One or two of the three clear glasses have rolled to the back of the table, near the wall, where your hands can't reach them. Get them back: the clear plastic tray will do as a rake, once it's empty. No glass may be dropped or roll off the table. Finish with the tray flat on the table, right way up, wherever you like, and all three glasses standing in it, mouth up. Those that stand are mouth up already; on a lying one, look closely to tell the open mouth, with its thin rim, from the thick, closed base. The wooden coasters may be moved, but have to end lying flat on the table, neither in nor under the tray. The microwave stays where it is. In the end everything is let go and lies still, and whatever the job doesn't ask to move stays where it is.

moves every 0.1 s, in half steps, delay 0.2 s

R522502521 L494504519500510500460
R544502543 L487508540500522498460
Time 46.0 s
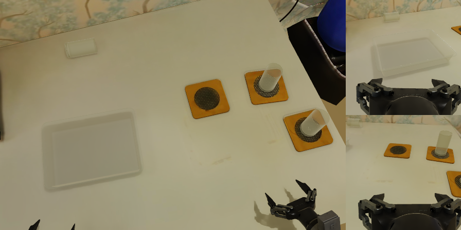C567 R582763303470562573592500538103e600716161 L415766283507559580599504488104e452729143

R556502553 L481512549500524498460e380508533
R536502533e554490535 L486510528500514500475e423492516
R536502533498498500500e560480534 L490512518500514500487
R545506539 L492510525500522498494
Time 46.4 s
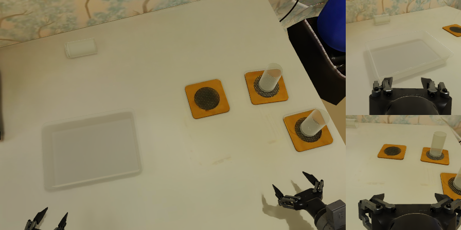C567 R590763311470561573592500538103e606719168 L414767291518558579597504475059e436731147

R558502552 L485512529500524500500
R536502533e544484532 L488510518500514500500e440486519
R538502533e549474536 L493510515500514498500e443480518
R547508539496498499500 L494512519498520500500
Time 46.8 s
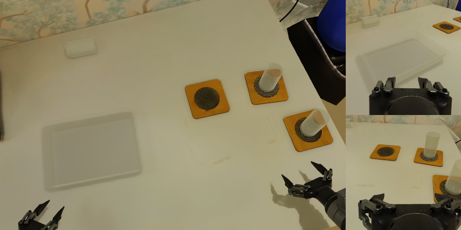C567 R598763319469562572592501539103e617718176 L412768296529558576592504462050e422730153

R559506550 L487514524498524500500
R536500533 L491508514500514500500
R536502531e535474535 L489510512500514500500
R544502543e547464547 L497510516500522498500
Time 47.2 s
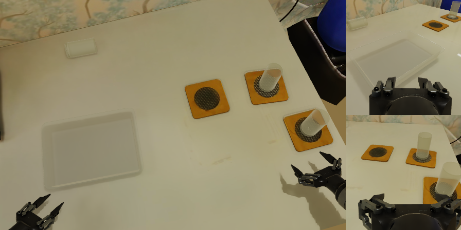C567 R606764326469563571592501540103e626714185 L411770300540558571586504449049e409726159

R559506550 L489510522500524500500
R538506531498500500500 L491510512500514500500
R536502533 L492508510500514500500
R544502543e533472553 L497510512498520498500
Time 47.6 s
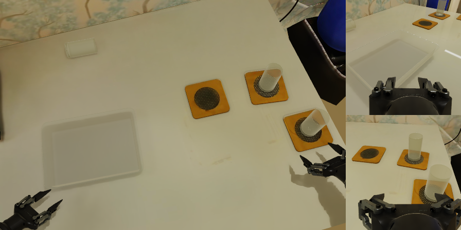C567 R615764334469563571592501540103e633709193 L411771303549557565578504438049e401725167

R556500553498500500500e537464562 L489510520500524500500
R540506532 L491510512500514500500
R538504531 L490508510498514500500e466476533
R541504538 L496508509498520500500e457470544
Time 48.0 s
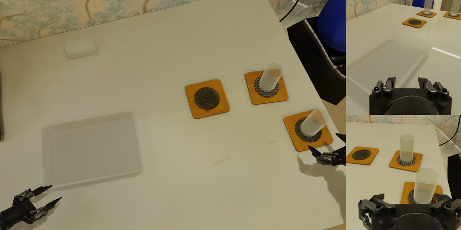C567 R623765342468564570591501541103e639705203 L411773306558557558569504427049e393722175

R548498543 L489508514500518502500
R539502535500500502500e519474545 L494510509500514500500
R522500519e512478527 L493510513500524498500
R511500505 L490512518500534498500e457472591
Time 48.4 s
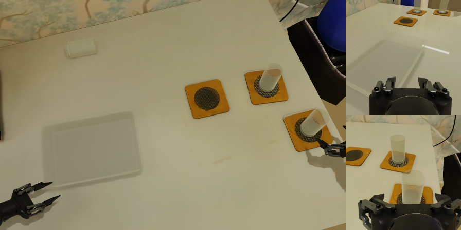C567 R630765349467564570591502541103e641703210 L410774308565557550559504419049e386718184

L484508517500518500500e464464562
L483510513498516502500
L493512511500524500500
L492508519502520500500e493500566
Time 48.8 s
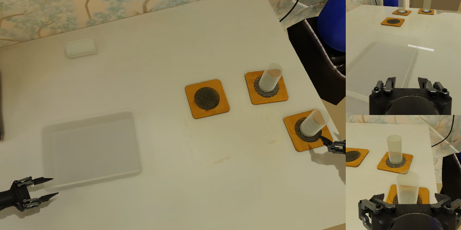C567 R632765351467564569591502541103e643701213 L410776310574556537543503410049e381715197

L491504512500510500500e485480538
L490506506498510502500
L492506506500514502500
L495504511500516500500
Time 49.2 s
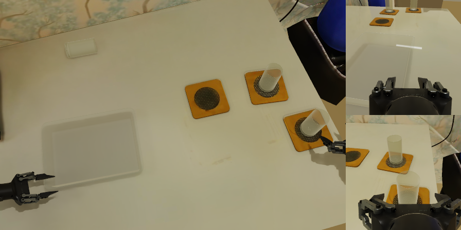C567 R632765351467564569591502541103e643701213 L409778312578556528531504405049e379714208

L492506508500516500500e477442558
L488506506500512502500
L489506504
Re503490503 L494502501e496488509
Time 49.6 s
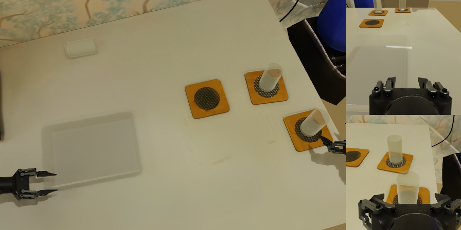C567 R632765351467564569591502541103e643700213 L410779313581556519520504402049e377709217

Re503490503
hold
hold
hold
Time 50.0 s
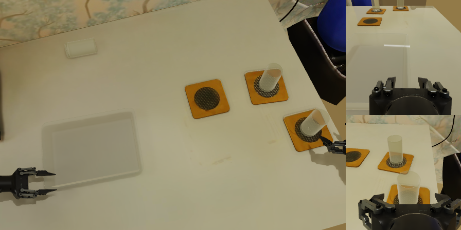C567 R632765351467564569591503541103e643699213 L409779313581556517519504402049e376706220

hold
hold
hold
hold
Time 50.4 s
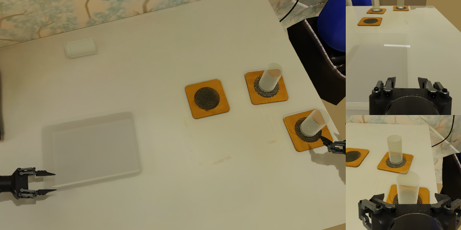C567 R632765351467564569591502541103e643699214 L409779313581557517519504402049e376706220

R489520522 L510520502
R480538543 L520540504
R480540545 L527548500
R490522528 L516532500
R493518523 L510524500e499496512
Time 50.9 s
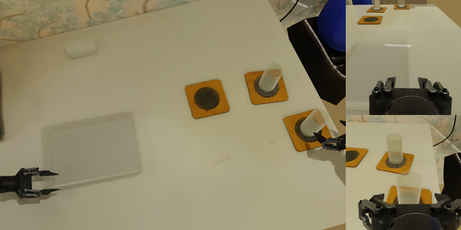C567 R629770356467564569591503541103e644699219 L411784314580557518519504402049e377707221

R490518526 L510524500e499492514
R490518525 L511524498
R491514521 L508518502
R494510517 L510516502
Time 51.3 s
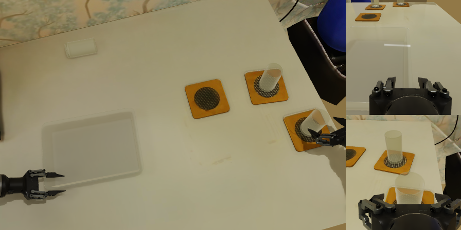C567 R627775361467564569591503541103e644700225 L413789314581557518519504402049e377708223

R495510513 L506514499
R495510511 L506512499
R494510509 L506512499e498490510
R494508507 L506512499e497488512
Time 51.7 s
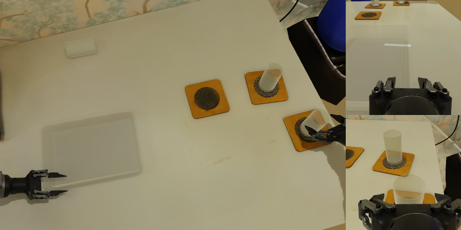C567 R627777364467564569591502541103e643702228 L414792315580557518519504402049e378709224

R494508507 L502510498
R494508507 L502506500
R495506503498500500460 L502504500500500500460
R498504502498500500460 L504504499500500500460
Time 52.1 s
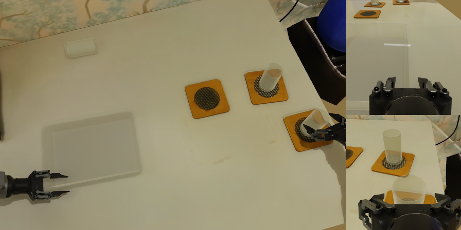C567 R626778366467564570591502541103e643704230 L415794315580557518519504402049e378708225

R498502502500500500460 L504502499500500500462
R498500502500500500460 L503502497498502500481
R498502500500500500460 L500502498498502500494
R498502500500500500460
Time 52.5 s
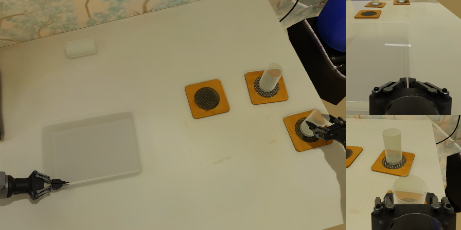C567 R626779366468565569591502541062e642705230 L415794315580557518519504402004e378708225

R498502500500500500460
R498502500500500500460
hold
hold
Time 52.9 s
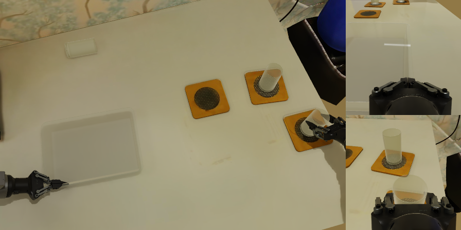C567 R626779366468565569591502541061e643704230 L415794315581557517519504402002e377707225

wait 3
R491464494500498500490 L500456502502500502498
R484426488500496500490 L499412506503500505498
R469418485502490498490 L495402523512502511498
R450440475502488498490 L498416538515506514498
R452472467500490502490 L501438531512506511498
R449472470502488500490 L496440534515504514498
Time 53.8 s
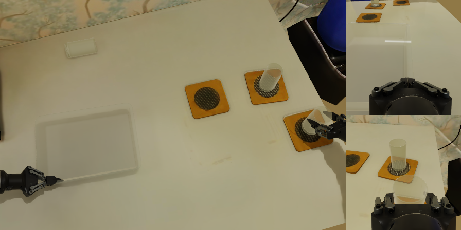C567 R622768363466565568590502544061e645698226 L414781316577561518517507402002e374701221

R446472465502488500490 L492440537516504518498
R446472467502488502490 L495438540515504516498
R444478467502488500490 L495444540517506516498
R440480464502488500490 L491448541518506520498
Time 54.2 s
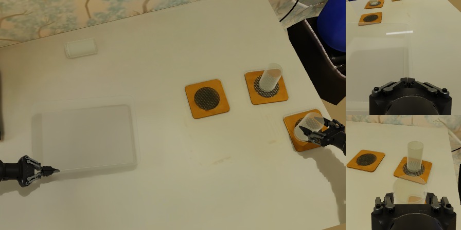C567 R612764355460565565586502550061e645697220 L413772322571568520512516402002e373696220

R435482461500486500490 L492444543518506520498
R437486461500486500490 L494446544518506518498
R435490461502486500490 L494448544518506518498
R437494459502486502490 L495450542516506518498e496478507
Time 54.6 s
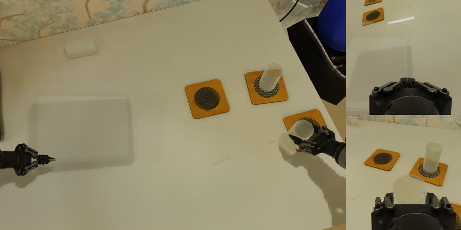C567 R601762347455565561582502557061e644698214 L411763329561576524504527404002e372693221

R462492477502492502490e504484493 L493444550519506523498e497478512
R486492497e505480503 L488442555523508528498
R497494503 L498454538517506516498
R497492503 L500456539517506516498
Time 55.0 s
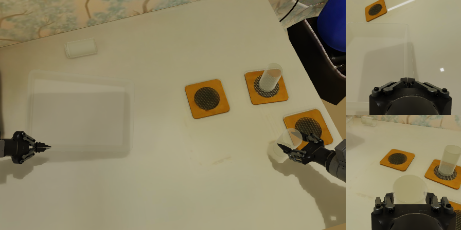C567 R592761341451565558578503563061e643697211 L409756337548582530493537408002e372690224

R497492505 L489454549521508527498
R497492505 L495442560524510528498
R497494503 L497444561524510528498
R500496502 L491448557524510528498
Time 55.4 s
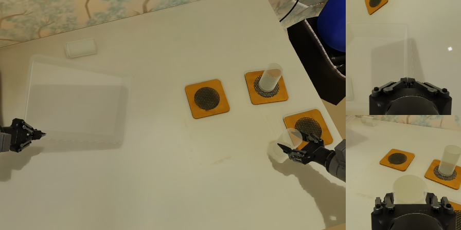C567 R592761341451565558578503563061e644696211 L406748345536586537481546413002e372689227

Re505486505 L495450558524510528498
Re505484505 L494456556524510530498
L496458554524510528498
L496462554524510528498
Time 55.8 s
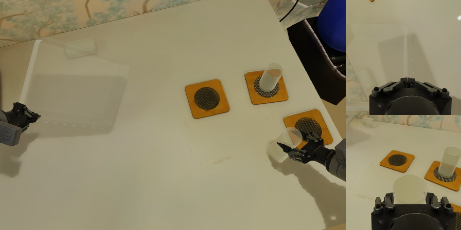C567 R592761341450564559578503563061e644695212 L403740357519585549464553423002e373688231

L494466556522510530498
L496470554522512530498
L496470554523512528498
L494474554523510528498
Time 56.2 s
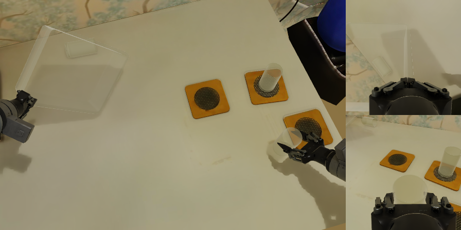C567 R592761341451564558578502563061e644694212 L400735368504579561447553434002e374688235

L494476554522510530498
L495482552522510530498
L495486552523510528498
Re503488505 L493492552523510528498
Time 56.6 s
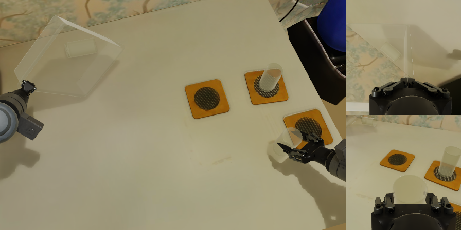C567 R592761341451564558578503563061e644694212 L398731380492568573430548447002e375690238

Re503488505 L491494551522510530498e510524512
L489498551520510529498e511526515
L490498553521510527498
L484500552521508527498
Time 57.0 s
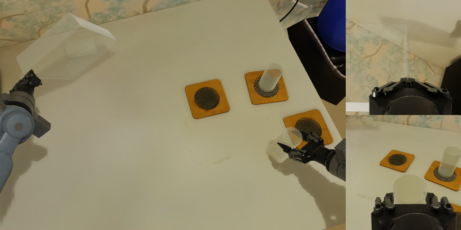C567 R592761341450564558578502563061e645693213 L396730391484552584417538460002e377693241

L485508550520508529498
L485510550522508530498
L484512552520508529498
L481514547519508527498
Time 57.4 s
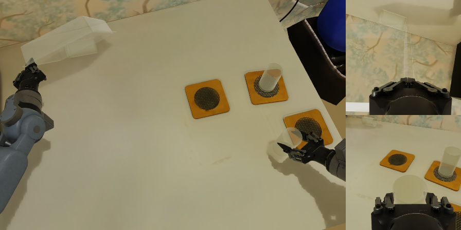C567 R592761341451564558578503563061e645693213 L394730402480534592407523471002e380697245

L481512539516506522498
L481512531513502517498
L488502518508502508498
L491500514506502508498
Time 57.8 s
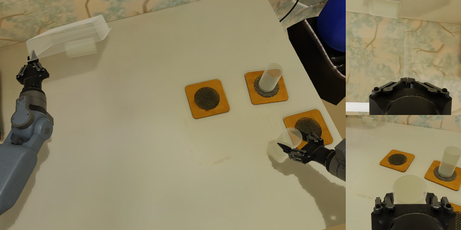C567 R592761341451564558578503563061e645693213 L391734411481519596403508479002e383701250

L488496516508502510498
L494502517506502508498
L493502513507502506498e511516507
L491498512507502506498e509514506
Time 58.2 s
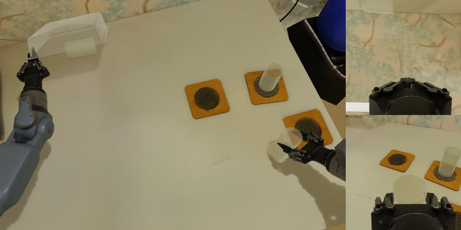C567 R592761341451564558578503563061e645693213 L391735414481513597402503481002e385703252

L490498510505500505498
Re503490505 L492494510505502505498
Re503490505 L495494511505502505498
L492494508
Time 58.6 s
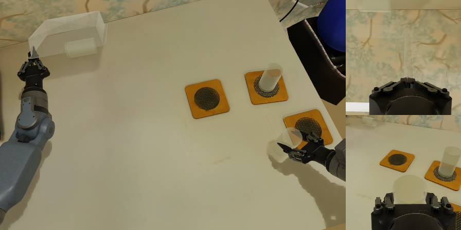C567 R592761341450564559578503563061e645693213 L390736416482509598402499482002e387705254

L495492503
L496490501
L498490502
L498490502
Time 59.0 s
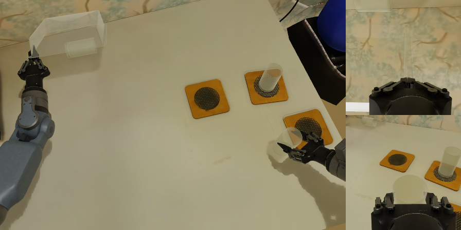C567 R592761341450564558578503563061e645692213 L389737418482508598402497483002e388705255

L498490502
L498490502
L498492502
L498496500
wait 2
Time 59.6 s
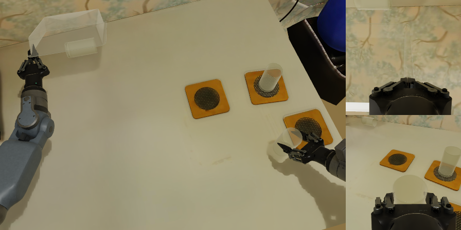C567 R592761341451564558578503563061e645691213 L389736418483507598402497483002e388705255

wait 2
L499530506498500500498
L497560512494500499498
L497570512490500498498
L496566501492500500498
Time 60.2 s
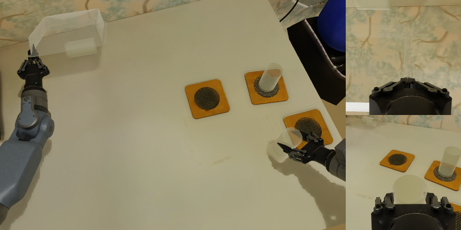C567 R592761341451564558578503563061e645691213 L389738419483507598401497483002e389706256

L495564495492498500498
L505548468494500501498
L512522445
L513506431
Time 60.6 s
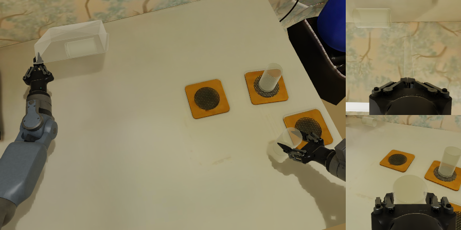C567 R592761341451564558578503563061e645691213 L389751418483513598402497483002e391709257

L526506430
L530504441
L528504441
L523502433e477500446
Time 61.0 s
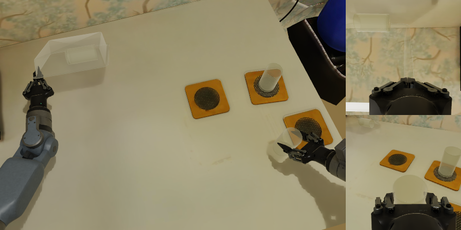C567 R592761341451564558578503563061e645691213 L390752405482513598402497482002e385708247

L520506439e480500451
L520506437
L517502432
L515504442498504500498
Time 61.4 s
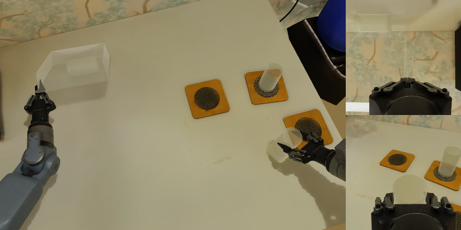C567 R592761341451564558578503563061e645691213 L393752393483513598402497483002e380707237

L504506448498512500498
L488502444500520500498
L464508441498522500498
L461508446498524500498
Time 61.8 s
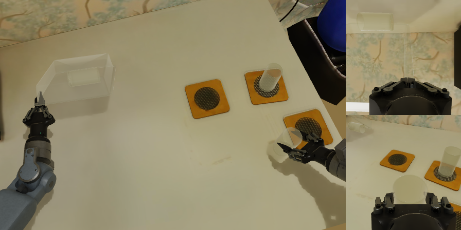C567 R592761341451564558578503563061e645691213 L394751381489513599401497489002e376702228

L453506453500526502498
L445508455500524502498
L440510456498522502498e496486464
L446508459498518502498e498494473
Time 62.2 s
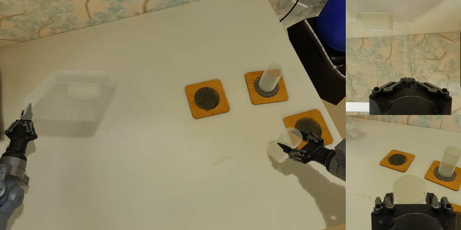C567 R592761341451564558578503563061e645691213 L388751370509512599400498509002e372694217

L455508472498512502498
L469506475500506502498
L479504473
L483506474498502500498
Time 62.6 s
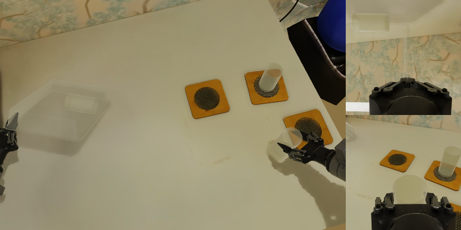C567 R592761341451564558578503563061e645691213 L380752363521513597402497522002e371692212

L493508478
L492506482
L493506484
L497506487500502500498
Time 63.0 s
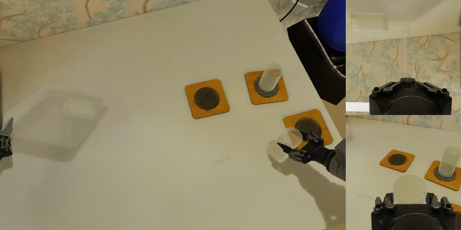C567 R592761341451564558578503563061e645691213 L377751358522513597403497523002e371690209

L497506487
L492508488
L492506488498502500498
L496506491
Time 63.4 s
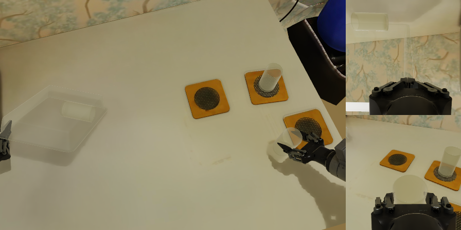C567 R592761341451564558578503563061e645691213 L377751356523512596403497524002e371689208

L495506495
L497506497e502508492
L498506498e502508492
L500508498
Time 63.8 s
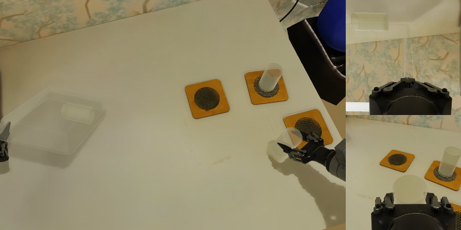C567 R592761341451564558578503563061e645691213 L376751355524513596403497525002e371689208

L500508498
hold
hold
hold
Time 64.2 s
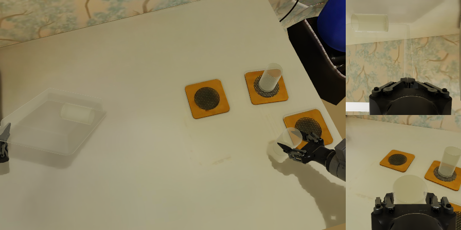C567 R592761341451564558578503563061e645691213 L376752355524513596403498525002e371689207

hold
hold
hold
hold
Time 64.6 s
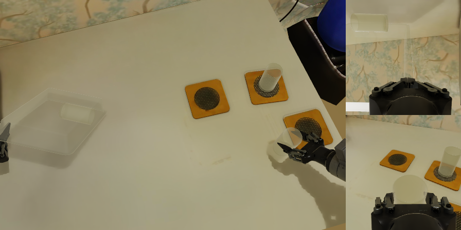C567 R592761341451564558578503563061e645691213 L376752355524513596403498525002e371689207

L507458524
L512416546
L521394544499496496498
L529414525492494492498
L545434510484496488498
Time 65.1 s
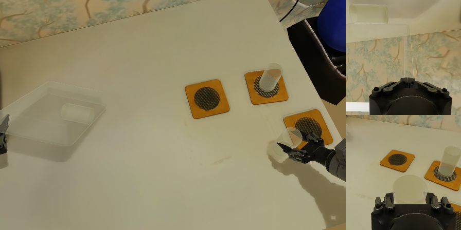C567 R592761341451564558578503563061e645691213 L377743360523515596403499524002e371687207

L550436505483496484498
L555446492480494481498
L560458481476492480498
L565466474474492480498
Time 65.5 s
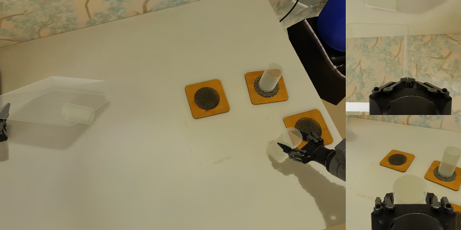C567 R592761341451564558578503563061e645691213 L384731362520525595402511518002e370681203

L568470472472492477498
L566474472472490477498
L563476473474490478498
L563482473474492478498
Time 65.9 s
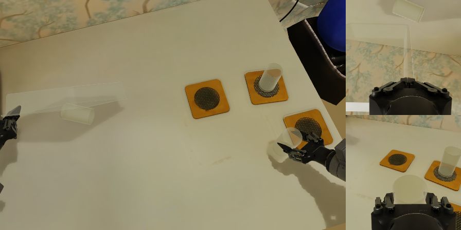C567 R592761341451564558578503563061e645691213 L395726356518542589405531505002e370676199

L561486473472492479498
L561488475472490479498
L561490475474490478498
L559498474474492478498
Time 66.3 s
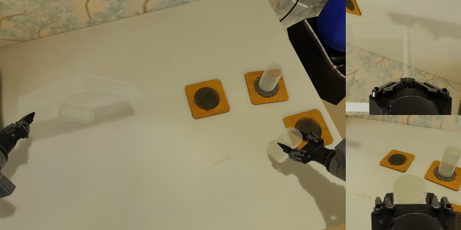C567 R592761341451564558578503563061e645691213 L407724350520557580412546489002e370677201

L559502474472492479498
L557504474472490479498e501538541
L557504476472490477498e503538542
L555516473472490477498
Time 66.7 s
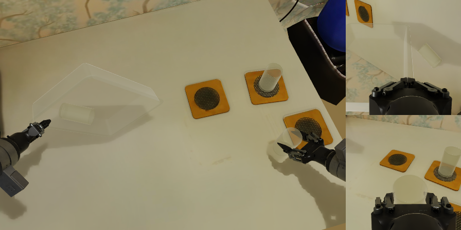C567 R592761341451564558578503563061e645691213 L420725344525569568422556472002e370682207

L553518475472488477498
L553522473472488477498
L555526475472490479498
L553530473470490479498
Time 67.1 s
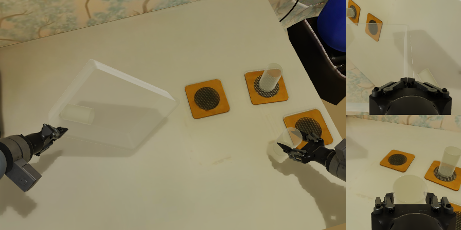C567 R592761341451564558578503563061e645691213 L432728338533577554435560453002e371688215

L555532473470490477498
L551536474470488477498
L551540473470488477498
L531528482482494488498
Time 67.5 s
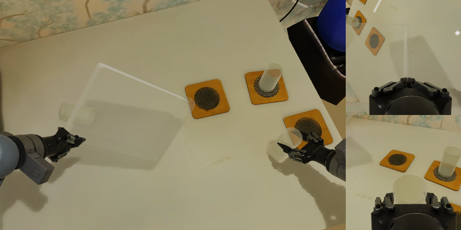C567 R592761341451564558578503563061e645691213 L443734332542581540450558436002e372692222

L530530484482494488498
L542538479475490482498
L533536479480494487498
L531536480482494488498e501502506
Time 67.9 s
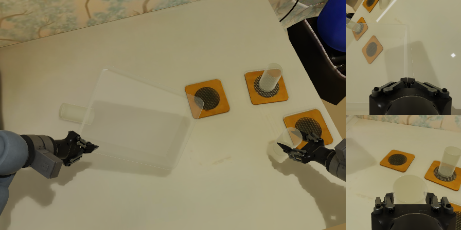C567 R592761341451564558578503563061e645691213 L452740329550581530461552424002e373695226

L542542479477492483498e502504509
L531536480480494487498
L530536484483494486498
L539546480479492483498
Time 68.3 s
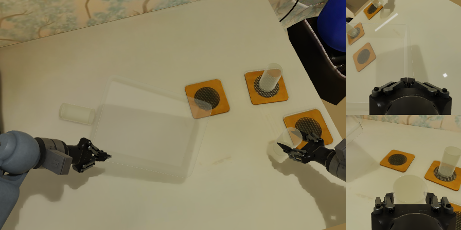C567 R592761341451564558578503563061e645691213 L460747324558579521470544415002e375698228

L535546479479492485498
L535542479481492485498
L537548480479492483498
L536550477479494485498
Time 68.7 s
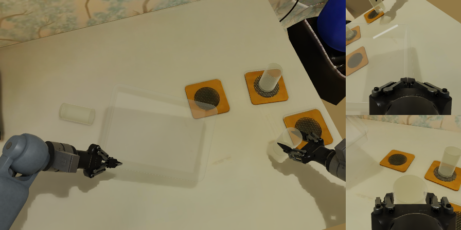C567 R592761341451564558578503563061e645691213 L467755321565574514480535409002e376702229

L533550481480494487498
L537552482479492485498
L536552477479492485498
L529556482482494488498
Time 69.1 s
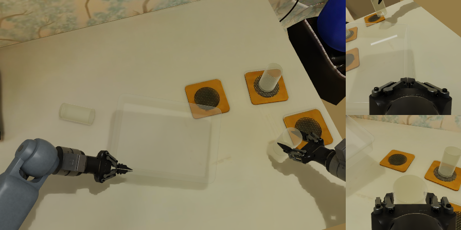C567 R592761341451564558578503563061e645691213 L474764317573568507488524404002e378707230

L530562484484494488498
L528560484484494488498
L521556486486496489498
L517552489490496492498
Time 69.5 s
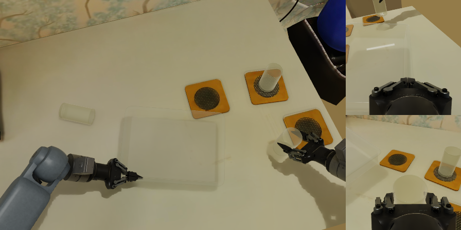C567 R592761341451564558578503563061e645691213 L481775314579562503494512401002e381714231

L515550489491496494498
L512536490493498494498
L507528495
L502526498
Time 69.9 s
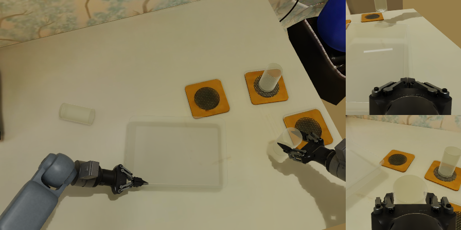C567 R592761341451564558578503563061e645691213 L485785312582557501497505400002e384719232

L500524498
L501520496
L503514497e509514496
L503512497e509514498
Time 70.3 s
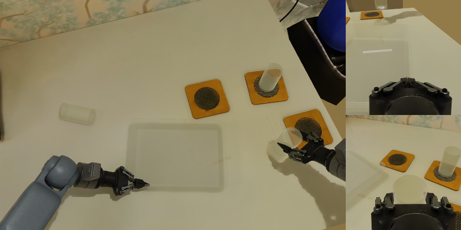C567 R592761341451564558578503563061e645691213 L485790312582557501498504400002e386721232

L503510497
L500512498
L503512497
L503508497
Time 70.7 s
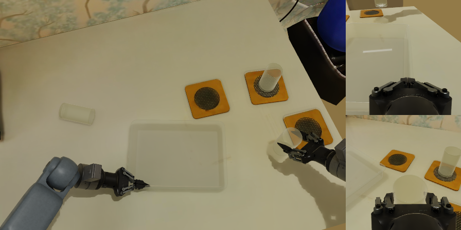C567 R592761341451564558578503563061e645691213 L485793312582557501498504400002e387723232

L501504496498500500540
L499504496498500500540
L501504496498500500539
L501504496498502500520
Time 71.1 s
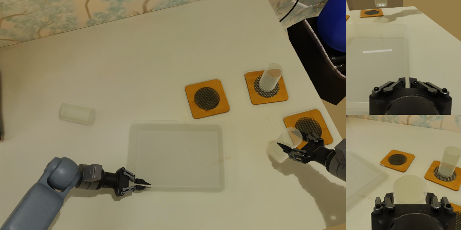C567 R592761341451564558578503563061e645691213 L485793312583556501498504400019e388723232

L501502494500502500508
hold
hold
hold
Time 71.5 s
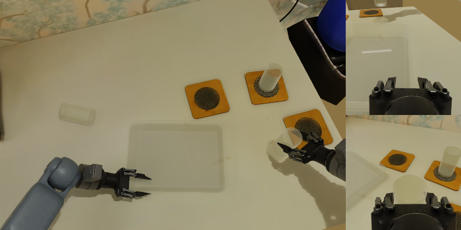C567 R592761341451564558578503563061e645691213 L486794312583556500498504400048e388723232

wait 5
R471494492500492500490 L487476503
R442486485500486500490 L474452505500500502500
R425482479500482500490 L467436511
R454490486500490500490 L484458507
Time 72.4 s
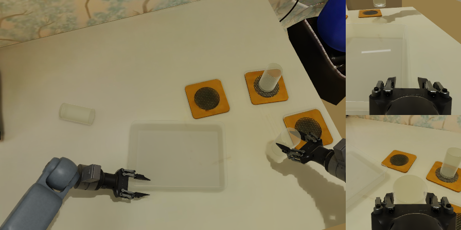C567 R589760341449564557576502565061e645691214 L484791311583556500497503400049e387722231

R456494486500490500490 L482476515502502509517
R443496481498486500490 L477480521501502515517
R427492480500482500490 L472470533505502515511
R456492488500490500490 L483482519502500509500
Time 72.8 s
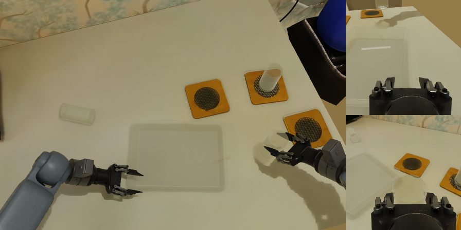C567 R578758337444564552570503572061e646689216 L479784313580560499497503400058e384718231

R456494488500490500490 L483486521502500511532
R440494485500488500490 L473488527502502517532
R424492481502484500490 L471480537504504517522
R425496479502482500490 L473488537502504519513
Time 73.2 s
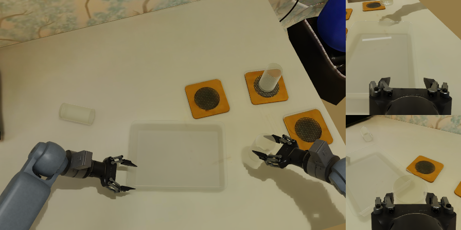C567 R567757334440565547563503577061e647686221 L474782318573568500495505400082e383715235

R427500480500482500490 L472496541503502523508
R427502480500484500490 L473496545503502523506
R429504478500484500490 L472496543503502523500e506468546
R430506476500482500490 L472496545503502523500e504464546
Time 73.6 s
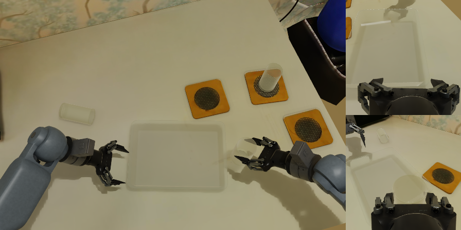C567 R553757331435564540554502584061e647679232 L467781325562579500492506400102e384712242

R429508478498482500490 L467498546505502524500
R459510483498490500490 L484496527503502513500
R461512483498490498490 L484498525501502513500
R445516481500488500490 L474500533501502521500e510468539
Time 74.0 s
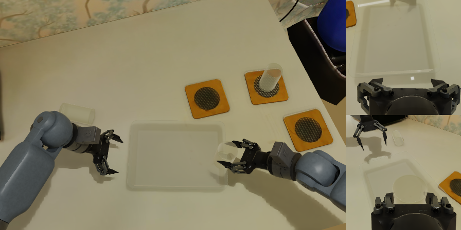C567 R539757327430564532544502590061e645667249 L461781333549587501489507401102e386706251

R429516478500484500490 L474496543503502523500e512458548
R461514481498490500490 L481496531503500515500
R490506492 L478496536504502519500
R500502500 L460500550504504530500
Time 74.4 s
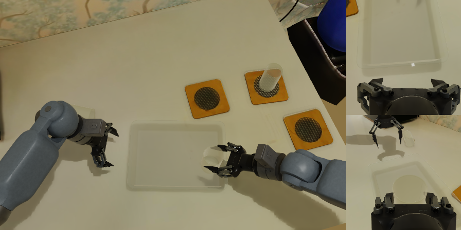C567 R528760324428564526536502593061e639660262 L457781339537593501486507401102e388701258

L479494540504502519500
L473496539503500521500e520458539
L458502550503502531500e529448552
L476492544503502521500
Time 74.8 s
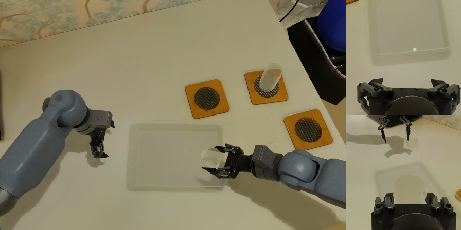C567 R528760323428564526535502594061e639660263 L451782347521598503483506402102e392697265

L473496539503502521500
L456500550504502530500
L479496538502502519500e532462538
L473496539503502521500e535458536
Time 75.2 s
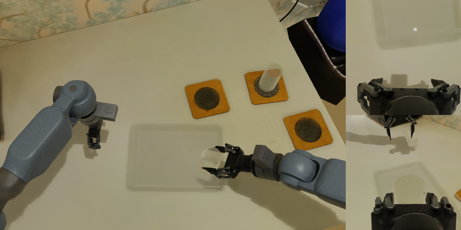C567 R528760323428564526535502594061e639660263 L443782355502600505480506402102e398690273

L453496555505502532500
L479494540503502521500
L474496535502500519500
L465498539503500523500
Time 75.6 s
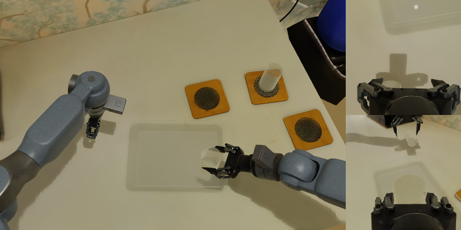C567 R528760323428564526535502594061e639660263 L438782364486599508476504403102e406684281

L475496539503502521500e546474531
L483496521502500511500e527470518
L479492522504500511500
L481496522503502513500
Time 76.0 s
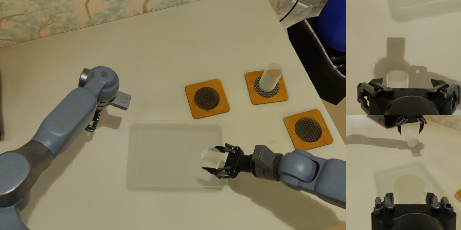C567 R528760323428564526535502594061e639660263 L432783370473596509475502403102e414682287

L489498522502502511500
L490498518502500509500
L489498514500500508500e524486512
L493500511501500506500e522484511
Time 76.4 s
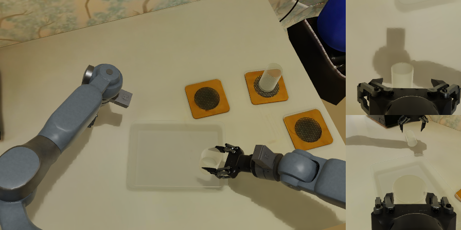C567 R528760323428564526535502594061e639660263 L429782375465593511473502404102e418680289

L492492517503500507500
L491494512503500505500
L493496511501500504500
L496498509501500504500
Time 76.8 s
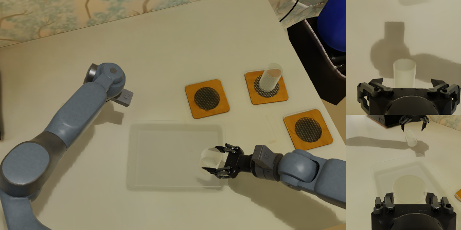C567 R528760323428564526535502594061e639660263 L427782376461591511473501404102e422679291

L499500506
L500500500e507490504
Le505490503
L501494504
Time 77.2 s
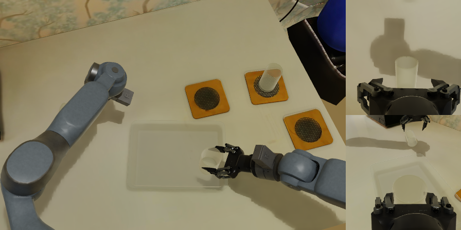C567 R528760323428564526535502594061e639660263 L426782377459591512473500404102e423679291

L503498505
hold
hold
hold
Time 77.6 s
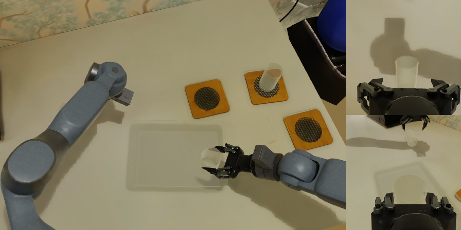C567 R528760323428564526535502594061e639660263 L426782378459590512473501404102e424678292

hold
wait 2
R500524500 L487526503
R500548500 L474552505
R502560498 L467566499
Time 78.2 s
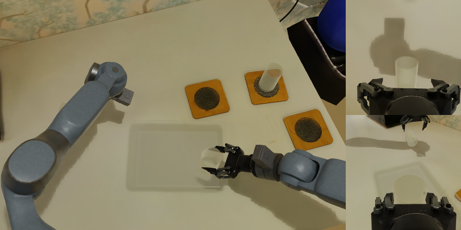C567 R527760324428564526535502594061e638660264 L426783378459590512473501404102e424679292

R502550500 L471558502
R502540500 L474550505
R502532500 L477542503
R502526500 L481534502
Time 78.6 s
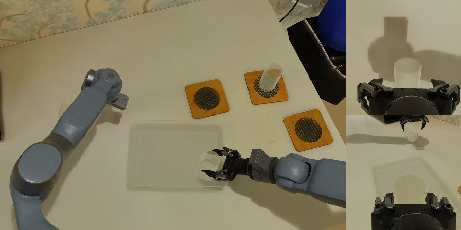C567 R527770324428564526535502593061e635661271 L421794379459590512473501404102e426686292

R500520500 L485526501
R500514500 L490520500
R500512500 L494510499
R500514500 L498504500
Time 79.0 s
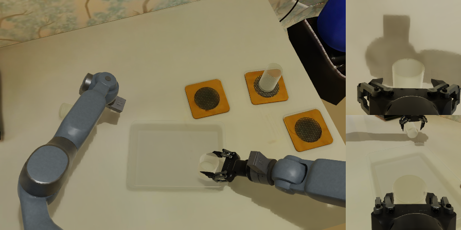C567 R528775324428564526535502593061e633663275 L417800380459590512473501404102e428690292

R500514500
R500512500
R500512500
R500512500
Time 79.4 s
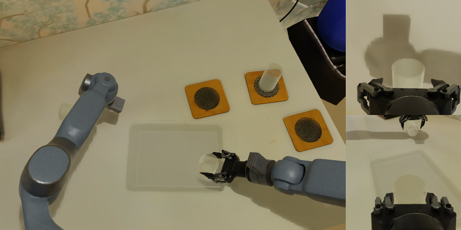C567 R528777324428564526535502593061e632664277 L417801380459590512473501404102e428691292

R500512500
R500506500500500500524 L500502500500500500460
R500502500500500500524 L500500500500500500460
R500500500500500500521 L500500500500500500460
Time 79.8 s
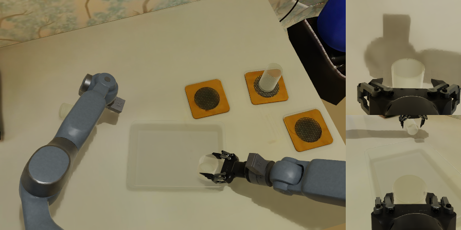C567 R528780324428564526535502593062e631665278 L417801380459590512473501404098e428691292

R502502498500500498507 L500500500500500500460
R502502498 L500500500500500500460
L500500500500500500460
L500500500500500500460
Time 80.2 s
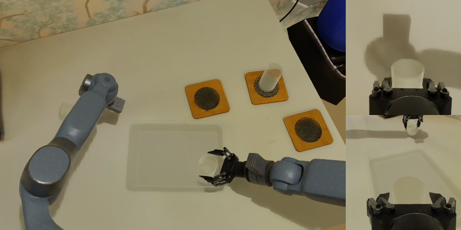C567 R527779324428564526535502593084e631665278 L417801380459590512473501404062e428691292

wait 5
R536470487 L508456494499500496490
R569440476 L515412489500498492490
R566444498498508502500 L523402491502496484490
R549460521498512502500 L537424482500498480490
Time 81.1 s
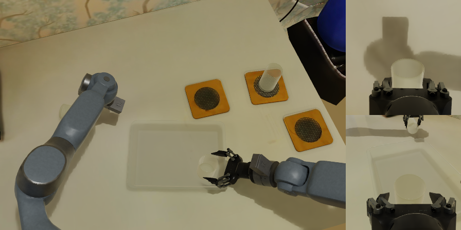C567 R533776322429565525535502594084e634664272 L418796378461591511474500404062e425688291

R543470526498512500500 L536444475499498479490
R546478533497516497517 L538444476501496478490
R548478543497518497517 L541444474499496475490
R542480542497516497512 L539448474499496477490
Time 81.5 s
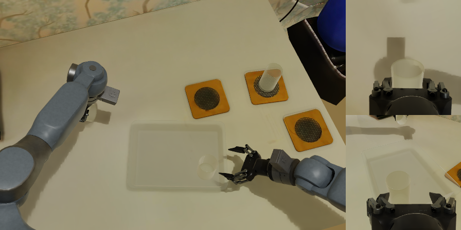C567 R544769325431567529542504591086e643665254 L424782374474596510477504403062e414677287

R542486550497518497505 L540454476501496478490
R540490560495520497500 L541458472499496475490
R543494565495522495500 L541458470500496473490e465474472
R525494543498512498500 L526470483502498484490e481472483
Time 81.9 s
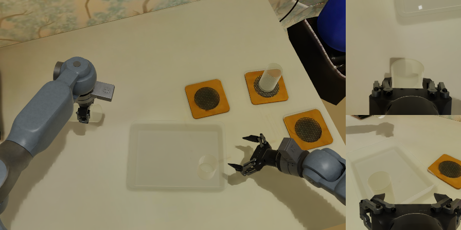C567 R552766334437569535554506584101e645667249 L432772369490599509481507402062e406672282

R526496541497512497500 L521474486501498488490
R535498553495518497500 L534474477499496479490
R540498566495522495500 L535466473499494475490
R530502541497514495500 L522474482500496484490
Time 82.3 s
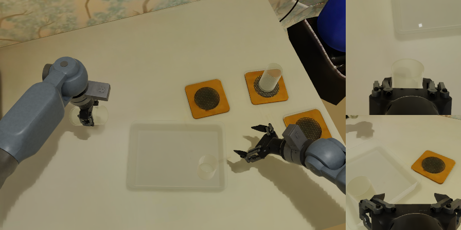C567 R558765344443572540563507577102e643664253 L439767364504600508484508402062e400669277

R528500541497514495500 L529480482500498484490
R536502551493520496500 L536478475501496478490e477492474
R539498564495520495500 L537476471499494475490e472494469
R529500543497514495500 L523482481499498485490
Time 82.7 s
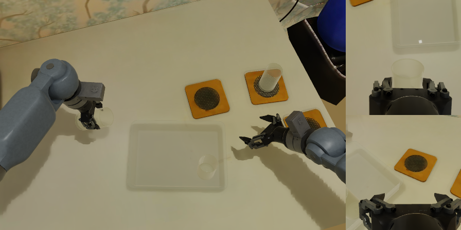C567 R564764354451575545573507568102e641662258 L446762359519598508489510401062e395669272

R529500543497514497500 L528486484502498484490
R535500553495518497500 L536486477501496478490
R543498565495522495500 L538486469499496475490
R527500543497514495500 L527488481500498484490
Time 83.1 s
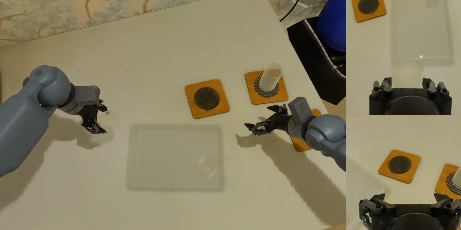C567 R571764365459578547581508558102e638659264 L452759355532594508493511401062e391670267

R527502543495514495500 L529492482500498484490
R535502553493520496500 L538490478499496477490
R540496566495522495500 L538494469499496475490
R529500543497514495500 L525496479500498484490
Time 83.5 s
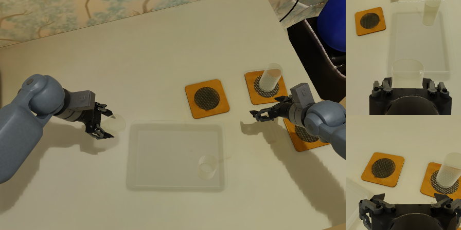C567 R577764375467581549588507547102e634657271 L458756350545589508497511401062e387673262

R529500543497514497500 L527498479500498484490
R538502551495520497500 L538496478501496478490
R542496567495522495500 L538500469499494475490
R527498545497514495500 L525500479498496483490
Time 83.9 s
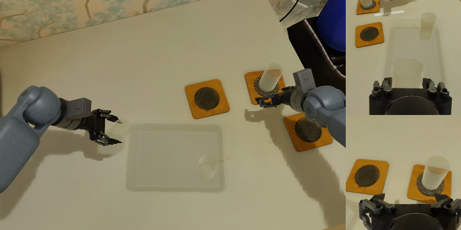C567 R583764385476583550593506535102e629656277 L465756346557582510501511401062e383677258

R529498545497514495500 L527502479500498484490
R536502551495518497500 L536502477501496478490
R540496566495522495500 L538510468497496475490
R531498546497516495500e459492538 L525506479498498483490
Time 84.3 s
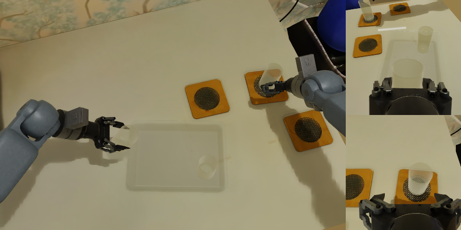C567 R589763396484586549597504524102e623655284 L471756341568573511506510401062e381681253

R512500521e473486521 L530508478500496482490
R505500503 L541508474501494476490
L539518464497496475490
R497498503 L532512474499498479490e498534481
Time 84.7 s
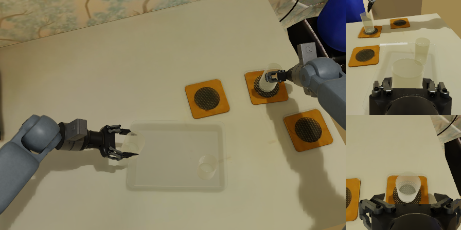C567 R594763403491587549599502515102e617655291 L478758336578562513510508401062e379686248

R498498502 L522510484499496485490
R498500502e486484507 L519508488499496487490
Re484482509 L515504489500498490490
L512502492500498492490
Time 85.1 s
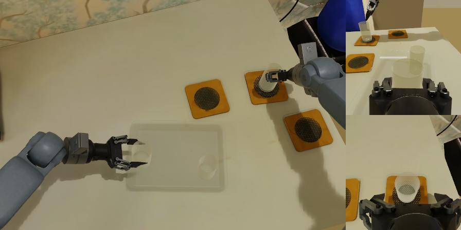C567 R594763403491587549599502515102e617654291 L484761331585551514513505401062e378692245

L510500494500498492490
L510500494501500494490
L509500496501500494490
Re484484507 L509500496499498494490
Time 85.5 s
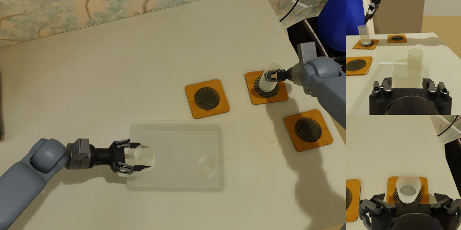C567 R594763403491587549599502515102e615652292 L486763329587546515515504401062e378694243

R498498502e484482509 L509502496499498494490
R500496502 L506498499
L502496500
L502494502
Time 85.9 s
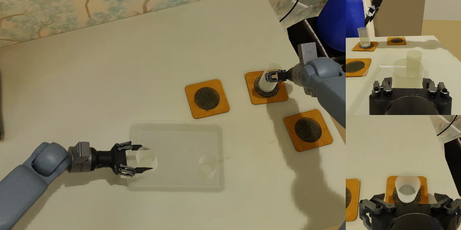C567 R594763403491587549599502515102e613651292 L487764328589544515515504401062e378695243

L502494502
L502494502
L502494502
L502496502
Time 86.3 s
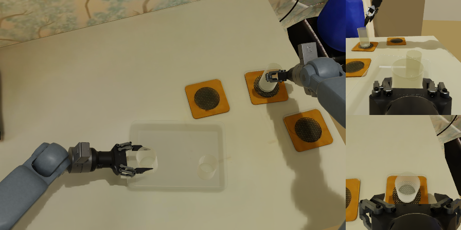C567 R594763403491587549599502515102e613651293 L488764328589543515515503401062e378695243

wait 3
R497526516 L500522500
R493552529 L500548500
R495566530 L498564498
R502560529 L497556497
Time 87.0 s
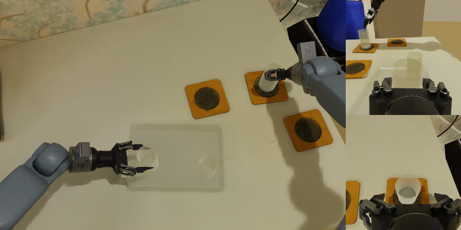C567 R593765405490587549599502515102e611653295 L488765329589542516515505401062e379696243

R502548527 L496542499
R501542521 L496536499
R502534519 L496530499
R501528515 L498526500e507520497
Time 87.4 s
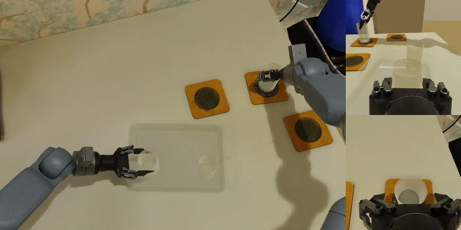C567 R592776411490587549599502515102e605662301 L488774329589542516515504401062e381700245

R502520509 L498520498e505518497
R503512503 L499518496
R502506500 L498518498
L498518498
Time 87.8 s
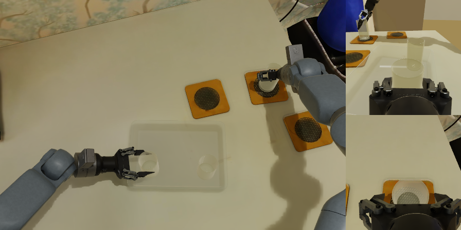C567 R592781414491587549599502515102e602666303 L488778329589543516516504401062e382703245

R498504498 L498518498
R498504498 L498518498
R498504498e491496504 L499518496
R498504498e491494504 L499516496
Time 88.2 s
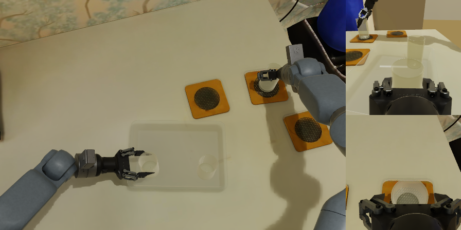C567 R592781414491587549599502515102e601667304 L488780329589542516516504401062e382704246

R502498500500500500460 L498512498498500500524
R502496500500500500460 L498508498500500500524
R502498500500500500460 L499506496500500502521
R502500498500500500460 L497508495498500502507
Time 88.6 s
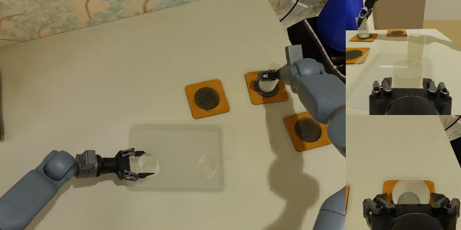C567 R592781414491587549599502515083e600667304 L488782329589542516516504401071e383705246

R500502498500500500460 L497508495
R500502498500500500460 L495508497
R500502500500500500460 L499506496
L499504496
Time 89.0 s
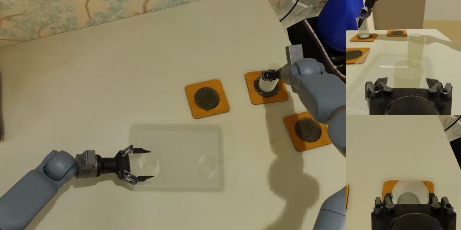C567 R592781414491587549599502515062e600666304 L488782329589542516516504401084e383705246

L498504498
hold
hold
hold
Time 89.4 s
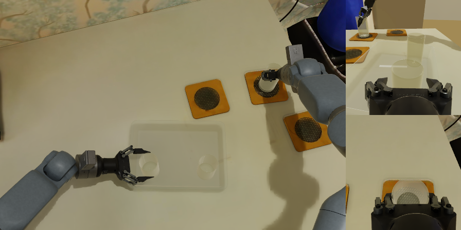C567 R592781414491587549599502515062e601665304 L488782328589543516516504401084e383704246

hold
R493476494 L474488496
R488452489500498500490 L446474492
R483432492 L431464495
R492450500 L459472499
R476466487502494502490 L462476496502498500505
R463470473500492500490 L449472489502496500505
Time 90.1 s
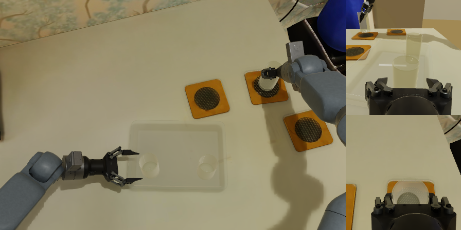C567 R590773412490587549599502516062e602659302 L478779326589543515516503401084e379701241

R451462471502492500490 L431468489502494500500e477484448
R463472483502494500490 L461478491e487494464
R464480478500494500490 L461482489500494500514
R458478470500492500490 L449478482500494500514
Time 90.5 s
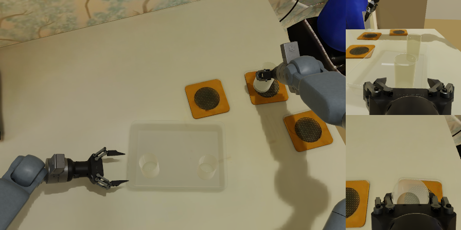C567 R582768407488587548598502521062e604653299 L467774324588544518518503402089e376697234

R440470466502490502490 L430474482500492500510
R462478479502494500490 L461482491
R462484477502494500490 L463484490500494500500
R451482471502492500490 L451478483500492500500
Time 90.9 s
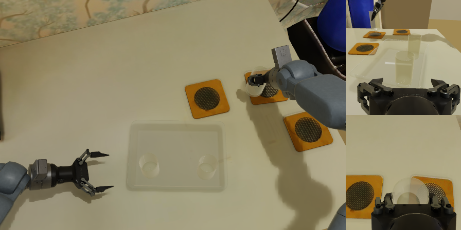C567 R574766400485587547597503526062e606648297 L456771321587544521523503403102e373693226

R437480461502490502490 L433478479500490502500
R454482475502492500490 L460484487500494500500
R454484475502492500490 L460484485500492500500e496490462
R447484470502490500490 L449480480500490500500e494484454
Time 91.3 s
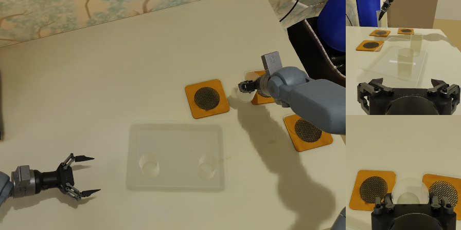C567 R565764393483587546595503531062e606645295 L446768318586545526528502404102e371689219

R433484462502488500490 L433480477500488502500
R452484475502492500490 L460484485502494500500
R450484475502492500490 L458484486502494500500
R445486471502492500490 L447482482500492500500
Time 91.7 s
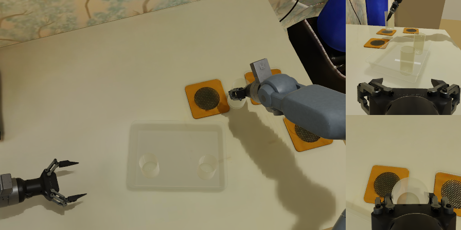C567 R555763387480587545593502537062e606642295 L435765314583545531534502406102e370685211

R429486462502488502490 L431480478500488502500
R450486475502492502490 L456486488500492502500
R454488475502492500490 L482494496
R445488471502492500490 L500496502
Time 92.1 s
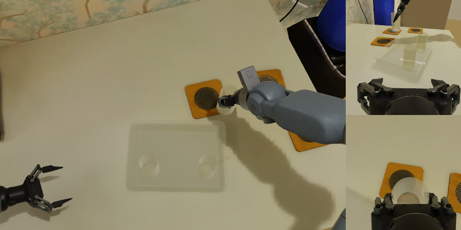C567 R545762380477587544591503542062e604640295 L425762310581546536540502408102e370681205

R431488462502488500490 L500496502
R450488475502492500490 L500496502
R453490473502492500490e500502502 L500496502
R445492469502492500490e497504503
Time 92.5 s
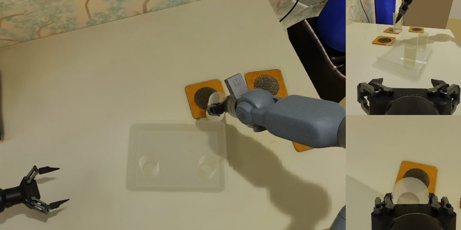C567 R535762373475587542588502547062e602639295 L423761309581546536540501408102e370680204

R433496458500488502490
R455498472500492502490
R453496473502492500490
R446498467502492500490
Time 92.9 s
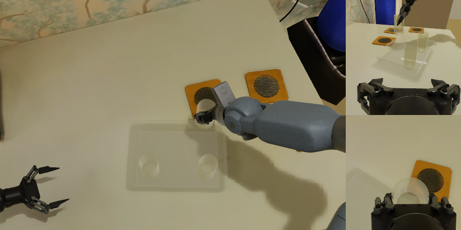C567 R525761366472587541585503553062e600639297 L423761310581546536540502408102e370680204

R433498458500490502490
R455498472500492500490
R462496479502494500490
R465496482502494500490
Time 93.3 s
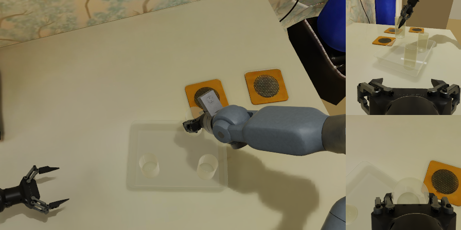C567 R515762359470587539582503557062e596639298 L423761310581546536540502409102e370680204

R464498480500494500490e492508506
R472498486e497508505
R478498489502496502490
R482496490
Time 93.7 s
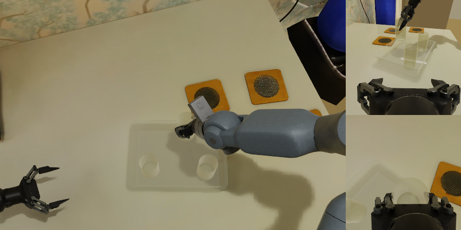C567 R509762355469587538580502560062e593639300 L423761310581546536540502409102e370680204

R483496492
R483494494500496500490
R486494497
R486494497
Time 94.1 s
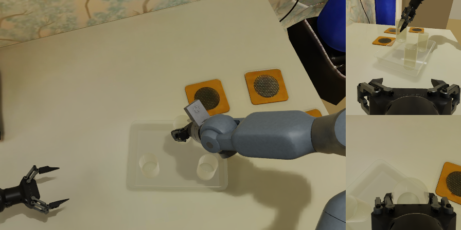C567 R506763353468587538579503561062e592640301 L423761310581546536540502408102e370680204

R486494497
R488494497
R494496501
R495494503
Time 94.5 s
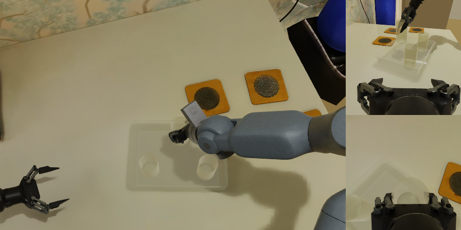C567 R504763351468587537578503562062e591640301 L423761310581546536540502408102e370680204

R495494503
R495494503
R497494503
R497496503
R497496503
R500496502
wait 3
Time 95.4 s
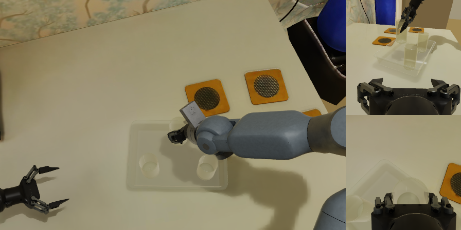C567 R503762351467587537578503562062e591641302 L423761310581546536540502408102e370680204

hold
R500530500
R500556500
R503562495
R503548497
R498540500
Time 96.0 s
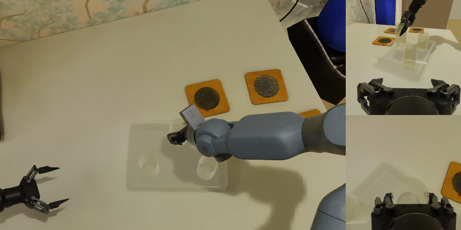C567 R503768352467587538578503562062e589644304 L423761310581546536540502408102e370680204

R499538496
R499532496
R500520498
R500518498e503518505
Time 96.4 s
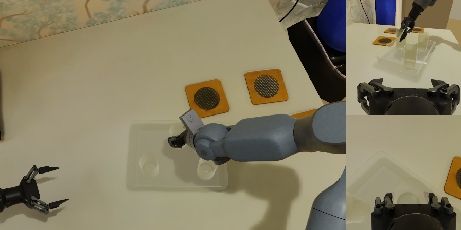C567 R503776352467587538578502562062e587649306 L423761310581546536540502408102e370680204

R498518498
R501518496
R502514498
R500514500
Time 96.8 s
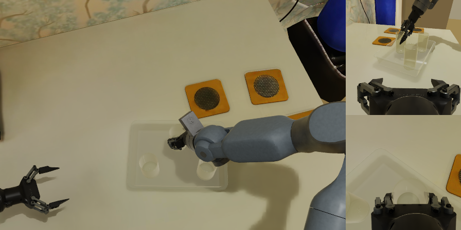C567 R503779351467587537578503562062e587651307 L423761310581546536540502408102e370680204

R500516498
R500514498
R500510498500498500523
R498506498500498500523
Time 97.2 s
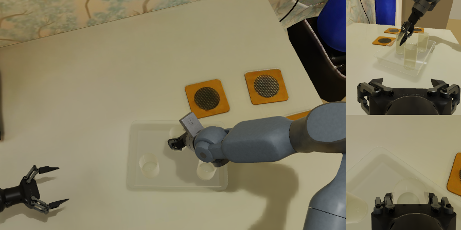C567 R503781352467587538578503562062e587653307 L423761310581546536540502408102e370680204

R499504496500500500520
R499506494498500500507
R500506492
R500506492
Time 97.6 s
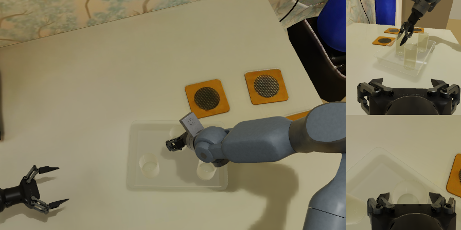C567 R503781352467586538578502562083e586653308 L423761310581546536540502408102e370680204

R499504496
R501504496
hold
hold
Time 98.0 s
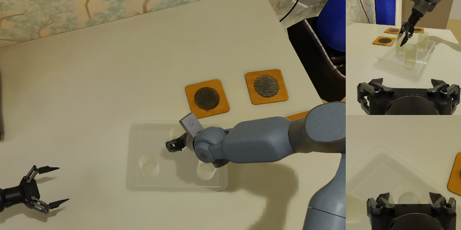C567 R503782352467587538578503562084e587653307 L423761310581546536540502408102e370680204

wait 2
R514462483
R528422465
R528396467504502501511
R523396468505502503511
R515394477509506504516e565458449
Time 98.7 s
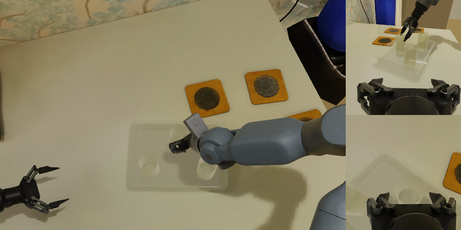C567 R507772348467587538578503562085e592647303 L423761310581546536540502408102e370680204

R509394486513510507510e560466450
R496434489509504506506
R497476495
hold
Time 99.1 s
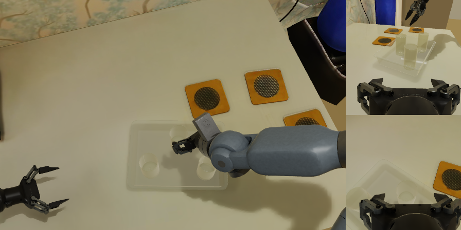C567 R510753343467583544581501558101e603638294 L423761310581546536540502408102e370680204

R502496502
R502496502
hold
hold
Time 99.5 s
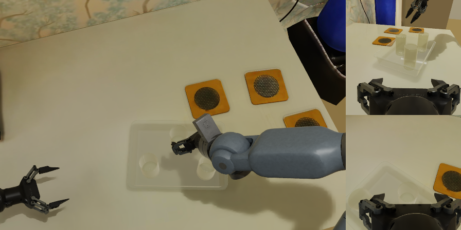C567 R510751343466583545581501559102e604637293 L423761310581546536540502408102e370680204

hold
hold
hold
hold
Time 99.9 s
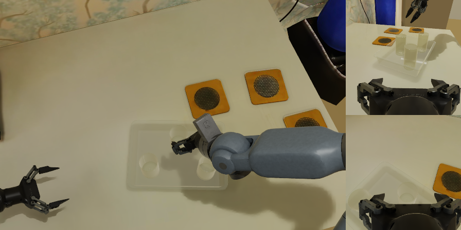C567 R510751343466583545581501558102e604637293 L423761310581546536540502408102e370680204

hold
hold
hold
hold
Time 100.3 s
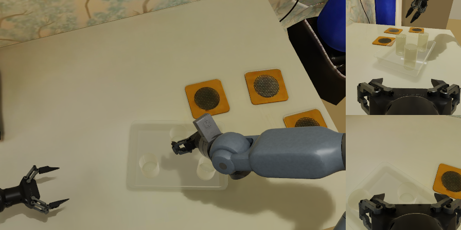C567 R510751343466583545581501558102e604637293 L423761310581546536540502408102e370680204

hold
hold
hold
hold
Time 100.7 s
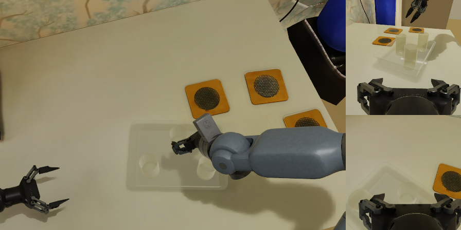C567 R510751343466583545581501558102e604637293 L423761310581546536540502408102e370680204

done
